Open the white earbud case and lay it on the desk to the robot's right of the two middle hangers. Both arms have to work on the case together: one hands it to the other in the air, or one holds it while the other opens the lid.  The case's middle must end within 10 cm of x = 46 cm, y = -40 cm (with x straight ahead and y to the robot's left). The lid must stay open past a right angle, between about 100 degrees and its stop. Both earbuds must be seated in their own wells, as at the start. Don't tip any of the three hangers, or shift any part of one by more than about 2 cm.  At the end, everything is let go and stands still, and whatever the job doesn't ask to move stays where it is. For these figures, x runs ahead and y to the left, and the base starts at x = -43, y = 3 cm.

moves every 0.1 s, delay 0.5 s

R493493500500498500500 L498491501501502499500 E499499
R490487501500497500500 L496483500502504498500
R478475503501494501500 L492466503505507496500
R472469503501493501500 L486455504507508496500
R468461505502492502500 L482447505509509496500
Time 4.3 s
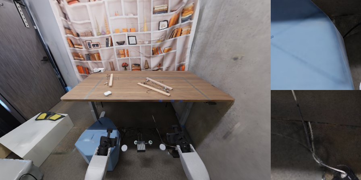C531 R587685367507559580599486501089e579657214 L447692363494565576599512497089e453657213 E500531

R465456506502491502500 L484444505509510495500
R464455506502490502500 L486443505509511495500
R465455506502490501500 L486443506509511495500
R465457506502491501500 L487443505509511495500
R464457506502491502500 L486440507509511495500
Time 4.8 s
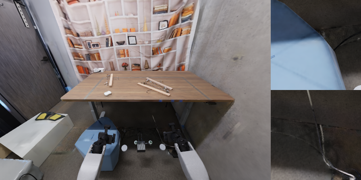C531 R576676367499560580599489510089e579657215 L446678365507559581599506487089e445656213 E500531

R463456506501490502500 L487440507509511495500
R464456506501490502500 L487441507509511495500
R466455505501491501500e583465548 L488440506509511494500e469478515
R482467505501495501500e585471543 L490461504505506497500e477488511
R480465504501493499500e592467554 L489461505505506498500
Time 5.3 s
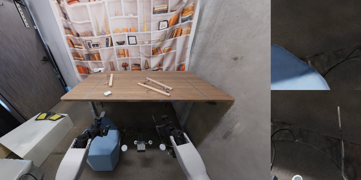C531 R556656368483558580596492527089e582656222 L440651368529544585595498469089e430652216 E500531

R473457505501491499500e584460564 L491455505507509495500
R463446507501489499500e571455573 L490445506509512494500
R455439507502487500500e555452577 L483440509509510495500
R452436508502486501500e540451578 L483440510509510495500
R448434508502486501500e530450578 L488443513508509495500
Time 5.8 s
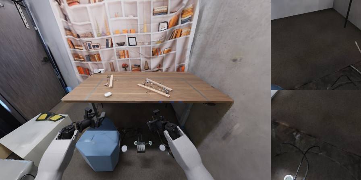C531 R536640369468555577591497541089e589649233 L433624371546529584588496453089e416643223 E500531

R446432508502485502500e520449578 L489446517507508496500
R442429508502485502500e511447578 L491448522507508496500
R457443508502489501500e512453564 L494466516504505498500
R454441509502488501500e504453563 L493467517504503498500
R468455508502491501500e507459550 L497479509502503498500
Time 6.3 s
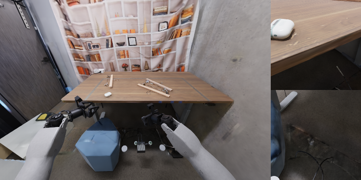C531 R522625370457554572585498553089e608637252 L428598375564511576577494436089e409637235 E500531

R463454511503491501500e498460549 L495475516502504498500
R476467510503495501500e502467537 L497477511503503498500
R471466512502494501500e494468537 L493468517504503498500
R483478510502496501500 L495473511503503498500
R475481514502496501500 L494471517502504498500
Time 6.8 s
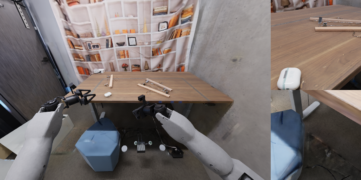C531 R505608370444552564576500566089e611624272 L425579383572501570570496428089e404629251 E500531

R481492508e497480520 L497475511503503498500
R470491511500496501500e492473526 L494470516504503498500
R482485509501497502500 L496474511503503498500
R480481519503498502500 L494472517502503498500
R484490510e497478517 L496478509502503498500
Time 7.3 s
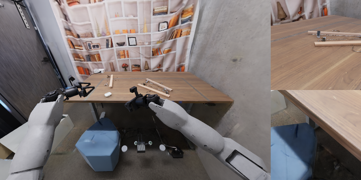C531 R491594373437550559568499573089e609611288 L424567390576496565565497424089e404622262 E500531

R475495511500497500500e491474521 L494472513503503498500
R485492509 L496478508503503498500
R489485516502500502500 L495483511502502498500
R484490509502498502500e493481513 L497480509502502499500
R490497508e497484510 L496489507
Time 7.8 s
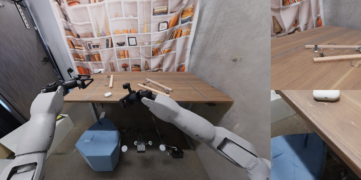C531 R478591376432548555562500578089e605602296 L423555398579491560560498420089e404614273 E500531

R498495506 L499494501
R503490506 L500500498
R504497505 L500503498
R504499505 L499503498
R502499503 L499503498
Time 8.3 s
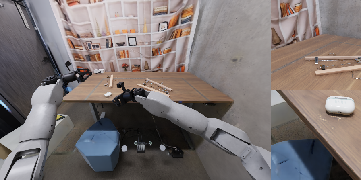C531 R469591378429548551558500581089e601594302 L421546403581486557557499418089e404606281 E500531

R502499502 L500503499
R502500502 L500502499
hold
hold
hold
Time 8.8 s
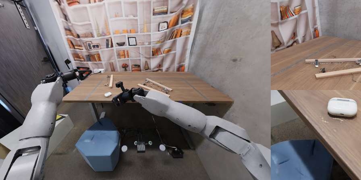C531 R468589379428548551558500582089e600592303 L422544403581486556557500418089e404605282 E500531

B504503500
B508506500
B512509500
B515511500
B516512500
B516512500
B516512500
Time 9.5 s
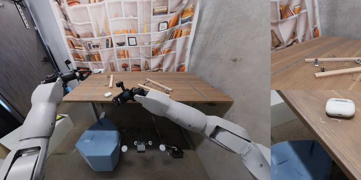C531 R469589379429548551558500581089e600592304 L422544403582486556557500418089e404605282 E500531

B516512500
B516512500
B516512500
B516513500
B516513500
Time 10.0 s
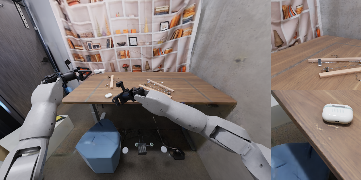C531 R469594383428548551557500582089e602597309 L422549406581486557558500418089e406610285 E500531

B516513500
B516512500
B516512500
B516512500
B516512500
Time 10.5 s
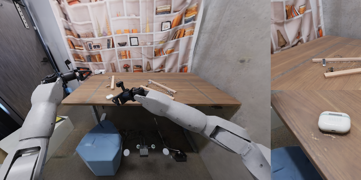C531 R464595383428548551557500582089e597598308 L417550405581486557558500418089e400611284 E500531

B516512500
B516512500
B516513500
B513510500
B509507500
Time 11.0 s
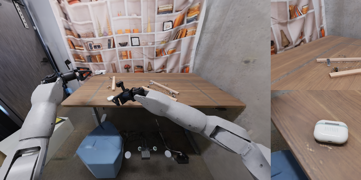C531 R468591381429548551558500581089e600594305 L421546404581486556557500418089e403607283 E500531

B505504500
hold
hold
hold
R494507506498504498500
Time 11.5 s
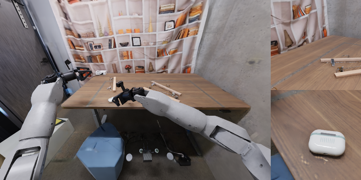C531 R466593380429548551558500581089e599596304 L419548403581486556557500418089e402609282 E500531

R488514513496507495500
R478521518494509493500e466492513
R472524518493509493500e461488515
R479515514496506494500
R487506509499503498500
R496504503e498490505
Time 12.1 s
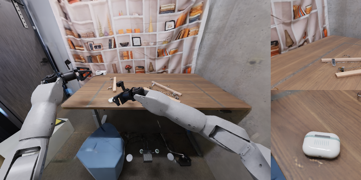C531 R467594383432549554562499579089e597596305 L419548403581486556557500418089e402609282 E500531

R501505503e503491504
R504500503
R503498503
R502500501
R501502501
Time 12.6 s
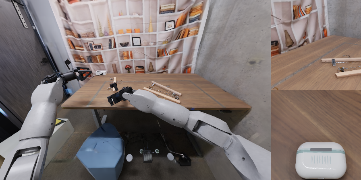C531 R457602385441558555568501573089e584594307 L419549399581486557558500418089e403610278 E500531

hold
hold
R494507507
R488514514
R486517514499500499492
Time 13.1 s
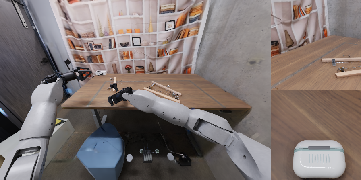C531 R458603385441559555569500572089e585591308 L419549399581486557558500418089e403610278 E500531

R485519507499499499492e487491505
R489512503e494489505
R495504503
R499502502
R499502500
R499502499
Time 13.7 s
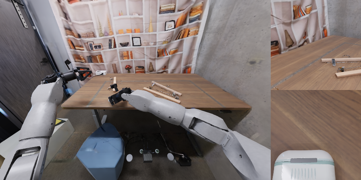C531 R456608391443560557570499571083e581591308 L419549399581486557558500418089e403610278 E500531

R499502499
R499502499
R499502499
R499502499
R500502499
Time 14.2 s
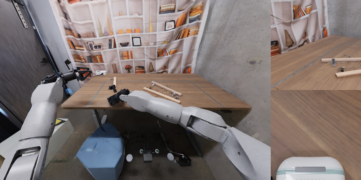C531 R453610392443559556570499572080e579588309 L419549399581486557558500418089e403610278 E500531

hold
hold
hold
R498503497
R496505495
R497504497
R497504497
R499503498
R500502499
R500502500
R500502500
R500502500
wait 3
R500501500500500501467
R500501500500500501467
R500501500500500500481
R500501499500499500488
R500501500500499500488
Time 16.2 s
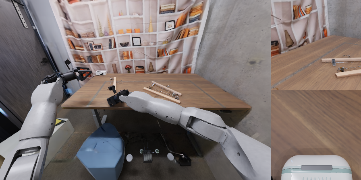C531 R453611391442560556569499572080e579589309 L419549399581486557558500418089e403610278 E500531

R500501500500500500488
R500491500
R501482500
R506469501501497503490 L510500501501503499500
R512457505503496506490 L519500502501505498500
R526453512506494510490 L533498503501508497500
R534457515507492513490e543484498 L545498505502511497500
R540465515506491514490e545489494 L550496505503512496500
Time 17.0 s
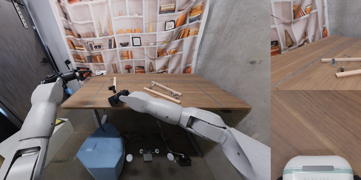C531 R452611391442560556569500572061e580588309 L419549399581486557558500418089e403610278 E500531

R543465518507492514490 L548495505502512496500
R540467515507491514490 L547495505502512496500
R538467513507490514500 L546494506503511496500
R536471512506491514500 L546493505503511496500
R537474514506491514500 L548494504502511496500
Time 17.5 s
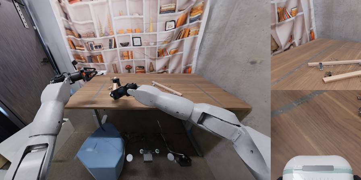C531 R459593391426546549558507581061e591583309 L432550400587483547547500412089e409610282 E500531

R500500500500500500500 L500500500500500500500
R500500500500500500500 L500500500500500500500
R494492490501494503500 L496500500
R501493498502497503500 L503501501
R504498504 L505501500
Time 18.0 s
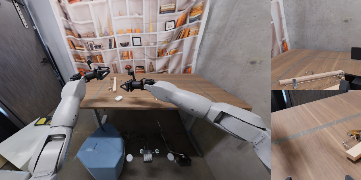C531 R476576396409520537539510591047e606581305 L455548402593477528529500404089e419609290 E500531

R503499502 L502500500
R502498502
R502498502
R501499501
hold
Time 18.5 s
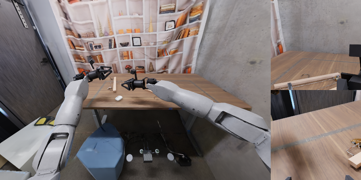C531 R477575396407517534536510593047e607581305 L457548402593476527528500404089e422608291 E500531

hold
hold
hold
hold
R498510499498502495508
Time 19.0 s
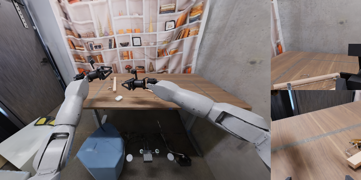C531 R477574396407516534536510593047e608581305 L458548402593476526527500404089e422608292 E500531

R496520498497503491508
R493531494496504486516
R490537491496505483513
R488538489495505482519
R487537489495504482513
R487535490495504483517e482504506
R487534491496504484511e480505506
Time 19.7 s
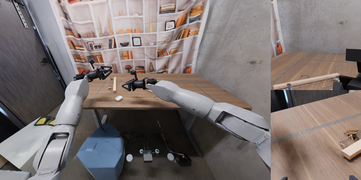C531 R478579397411525538541509591057e607581305 L458548402593476526527500404089e422608292 E500531

R487525493497502491508
R489518496498500496500
R495510499
R500507500
R500505499
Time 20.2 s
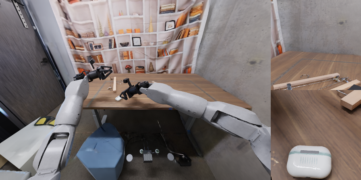C531 R475598394428554543552501585085e603579307 L458548402593476526527500404089e422608292 E500531

R500504499
R500504499
R500504499
R500503499
R500503499
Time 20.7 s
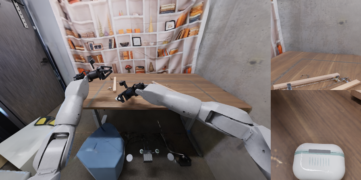C531 R471603393431558543553500585089e598580308 L458548402593476526527500404089e422608292 E500531

hold
hold
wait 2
R493507506500503500500
R487514511500506500500
R483519509499503500492
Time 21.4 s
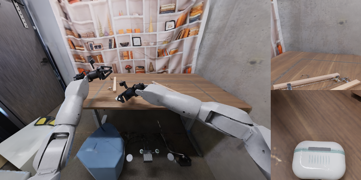C531 R471603393431559543553500585089e598581308 L458548402593476526527500404089e422608292 E500531

R482519503499500501492
R489511503500500501495
R495506503e496495503
R499502502e500493503
R500500500500500500500 B500500500
R500500500
hold
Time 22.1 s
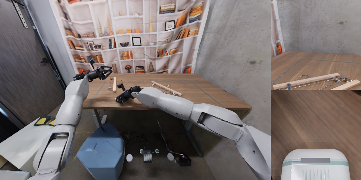C531 R466611396434560546557500582081e592583309 L458548402593476526527500404089e422608292 E500531

hold
hold
R500500500500500500467 L500501500500500500492
R500500500500500500467 L500501500500500500492
R500500500500500500481 L500501500500500500495
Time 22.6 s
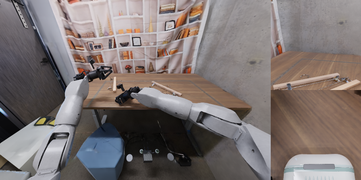C531 R465611397434559546557500582081e591582310 L458548402593476526527500404089e422608292 E500531

R500500500500500500488
R500500500500500500488
R500501500500500500488
R501491500
R501481501
R506468501501497503490
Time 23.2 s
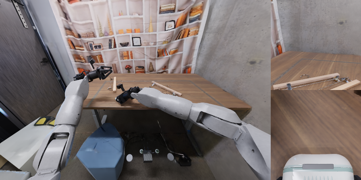C531 R465611397434559546557501582061e591582310 L458548402593476526527500404081e422608292 E500531

R510455504504496508490
R521450508506494513490
R528456510506492515490
R533463510506491515490 L509500501500502499500
R534464511506492516490 L517500501501504499500
R532464510506492517490 L530498502501507498500
R531465510506492517490 L538497503502509497500
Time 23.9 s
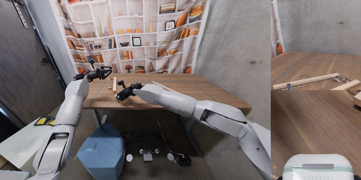C531 R467600396428554543553504585061e595579310 L458548402593476526527500404081e422608292 E500531

R529475508506492516490e510514492 L541495504502509496500
R528481507505491516490e505518493 L541494504502510496500
R525486506505491516490 L540495503502510496500
R524488507505491516490 L539494504502509497500
R523487506505491517490 L537497503501507497500
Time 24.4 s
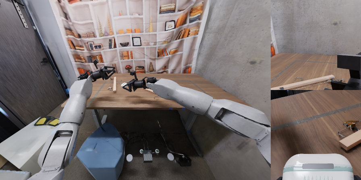C531 R480579399409526533536508593061e607577306 L465548403595475520521501402081e426607294 E500531

R523483507505492517490 L534500503501505498500
R521484506505491516490 L529506501e511501502
R520484505505491516490 L526510501e507506499
R514488505504493513490 L520509500
R509493503503495509490 L514507500
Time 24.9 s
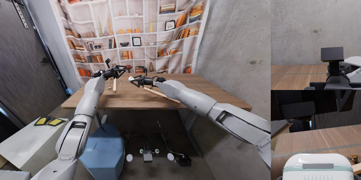C531 R494568402402496517517506598061e609583304 L485547404595469503504503400081e438602301 E500531

R503497501501498505490 L511506499
R500497500 L507507500
L506506500
L505505500
L503504500
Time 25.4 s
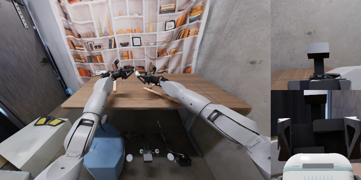C531 R504560404405470502502501600061e603586305 L498548405595468499500504400081e445601303 E500531

L501504500
L501503500
L501503500
hold
hold
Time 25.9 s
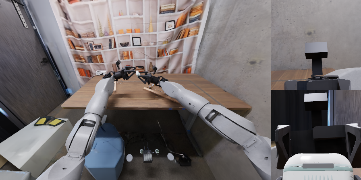C531 R505559405405467501500501600061e601587305 L501550405594467499500504400081e446602303 E500531

hold
hold
hold
L503503499
L506506499
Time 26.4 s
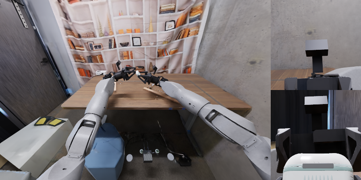C531 R505559404406467500500500600061e601587305 L501550405595467499501504400081e446603302 E500531

L508508499
L508508499
L506506499
L504504499
L502503499
L501502499
hold
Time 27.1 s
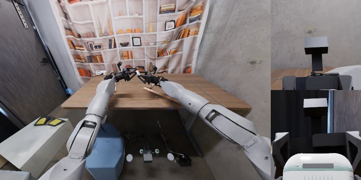C531 R505559404406467500500500600061e601587305 L503552404595467499501504400081e447604302 E500531

hold
hold
hold
L500501500500499500466
L500501500500500500466
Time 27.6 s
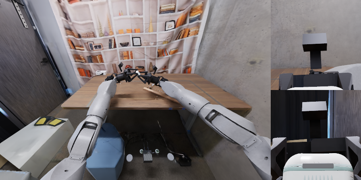C531 R505559404406467500500500600061e601587305 L505554404595467499501504400081e448605301 E500531

L499501500500500499481
L499500500500500499489
L500501500500500500489
L500501500500500500489
R501501500500500494490 L500501500500500506490
R502501500500500487490 L501501500500500513490
R503498499501500482490 L502502500500500520490
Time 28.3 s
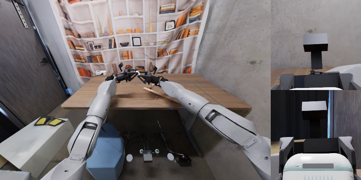C531 R505559404406467500500500600061e601586305 L505553404595467500502504400059e447605301 E500531

R504490499502500481490 L500494500502500521490
R502488499502499481490 L498490500502500520490
R503489499501499481490 L498492500501499520490
R503491500501500482490 L498494500501499521490
R504492500501500481490 L499494499501500521490
R504491500501500481490 L499494500501500520490
R503489501501500481490e498474505 L499494500501500520490e484465508
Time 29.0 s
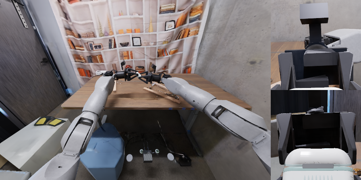C531 R506562405400492501501501600061e606579306 L506556404600493500500504400059e441599304 E500531

R503489501502500482490e495475505 L499492500501500520490e485462508
R500488499501500483490 L496491500501500520490
R500489500501500483490 L496490499501500518490
R501489500501500484490 L499492500501500516490
R501492501501500491490 L499494500501500509490
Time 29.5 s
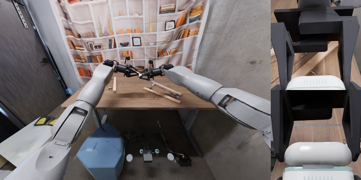C531 R508562404404527500501501600061e608565308 L507556404596529500499504400059e434585308 E500531

R500495500 L498496500e496490501
Le495496499
L499502500
hold
hold
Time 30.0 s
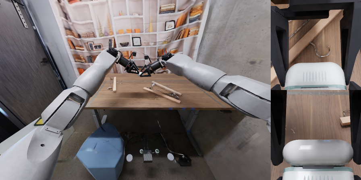C531 R508559404415553501501500600061e606553310 L507554404582558501498505400059e431570311 E500531

hold
L499500500500500500521
L500500500500500500521
L500501500500500500514
hold
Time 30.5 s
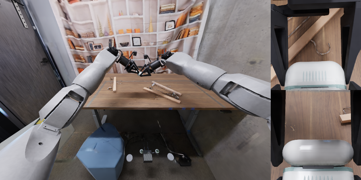C531 R509559404416554501501500600061e605551310 L507553404581559501498505400059e431568311 E500531

hold
hold
R510504501 L493495501
R520508502 L485490501
R538514504500504500490 L473481501500499500509
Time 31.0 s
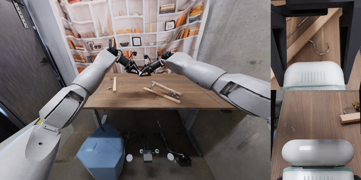C531 R509559404416554501501500600061e606551310 L507554404581559500497504400078e430567311 E500531

R553518506500508500490 L465474501501499500509
R562523506499511499490 L467475501501499500508e480477496
R564523506499512499490 L474480502e482478496
R563520505499513499490e538520477 L484488502
R560518504499512499490e534520477 L493492501
R560522504499512499490
R560524504498513499490 L502502499
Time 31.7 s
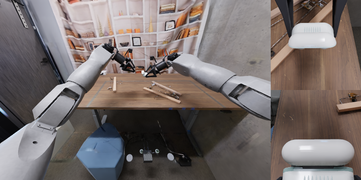C531 R522562405416554505506499600061e614553306 L498548404581559499497503400086e427564311 E500531

R560523504498513499490 L501502500e493493498
R561519504499512499490 L501502500e492491497
R560517504500512499490 L498500501
R559517504500512499490e520514479 L496493500
R560517504499512499490e518515480 L498499500
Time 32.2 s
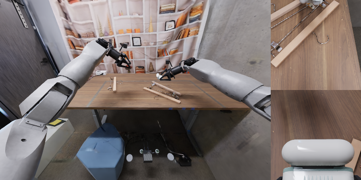C531 R551569408420556522526500596061e632560296 L491542404581559502499505400088e422558310 E500531

R560524503498513499490 L501504500
R560526503498513499490 L502504500e493492498
R561523503498513499490 L501502500e493492497
R562519504499513499490 L497497500
R561516504500512499490 L497495500
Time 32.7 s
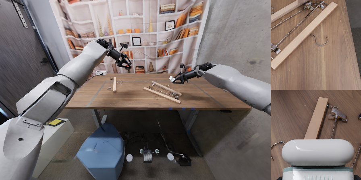C531 R580575410426556538545500589061e644564285 L492543404581559501498504400088e421556309 E500531

R558518504500512499490 L500502500
R555521504500511499490e505512490 L502506500
R542534502499507499490e501517494 L502503500e495493498
R533547501499505499490 L501502500e494492497
R520553499498502500490 L498499501
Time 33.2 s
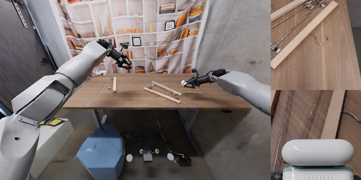C531 R609586412437559550563501578061e651567277 L492543404581559501498505400088e420554309 E500531

R512551499 L498494501
R504538501
R500528500 L501506500
R499517500 L500504500
R500510501 L500502500e495494498
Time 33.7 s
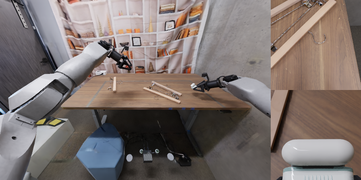C531 R632597414445559560574499568061e653571273 L493545404581559499497503400088e419553308 E500531

R500508500 Le495494498
R500506500
R500505499 L499496500
R500505499
R500505499 L500505500
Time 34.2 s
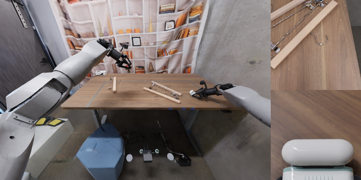C531 R634611413445560559573501568061e651576273 L493544404581559500497504400088e418551308 E500531

R500505500 L500503500
R501505500
R500504500
R500503500
R500502500
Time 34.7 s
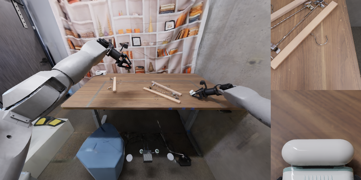C531 R634611414445559559573500568061e651576273 L492543404581559501497504400088e417550308 E500531

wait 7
R500501500500500499520
R500502500500500499520
R500501500500500500515
R499501498
hold
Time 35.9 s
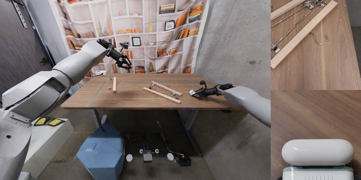C531 R634611414445559559573501568061e651577273 L492544404581559500498504400088e417550308 E500531

hold
hold
R502493497500500500507
R505485494500500500507
R513473488500500500509
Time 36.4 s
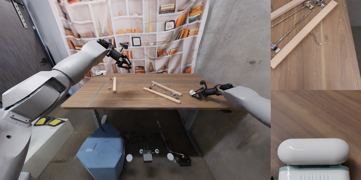C531 R634611414446559560574500567079e651576273 L492544404581559500498504400088e417550308 E500531

R523464483501501500505
R527462482
R525465483
R515479491
R506489498
R499494502
R498495503
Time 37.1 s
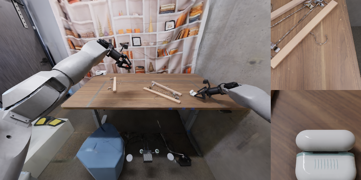C531 R637605408445561557573501569089e655574269 L492544404581559500498504400088e417550308 E500531

R499495503
R500494502
R501495501
R501498501
hold
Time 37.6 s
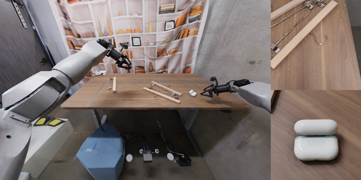C531 R643598406446560559574500567089e658571266 L492543407581559500497504400088e416550311 E500531

hold
hold
hold
hold
hold
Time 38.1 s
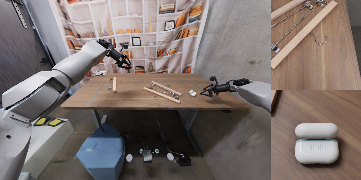C531 R642598407446560559574500567089e657571266 L492543407581559500497504400088e416550311 E500531

hold
hold
hold
hold
hold
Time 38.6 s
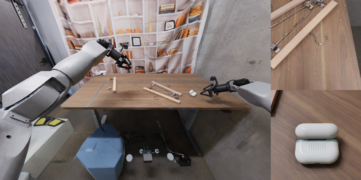C531 R642598407446560559574500567089e657571266 L492543407581559500497504400088e416550311 E500531

hold
hold
hold
hold
hold
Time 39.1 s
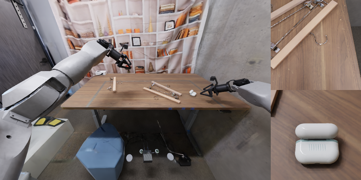C531 R642598407446560559574500567089e657571266 L492543407581559500497504400088e416550311 E500531

done
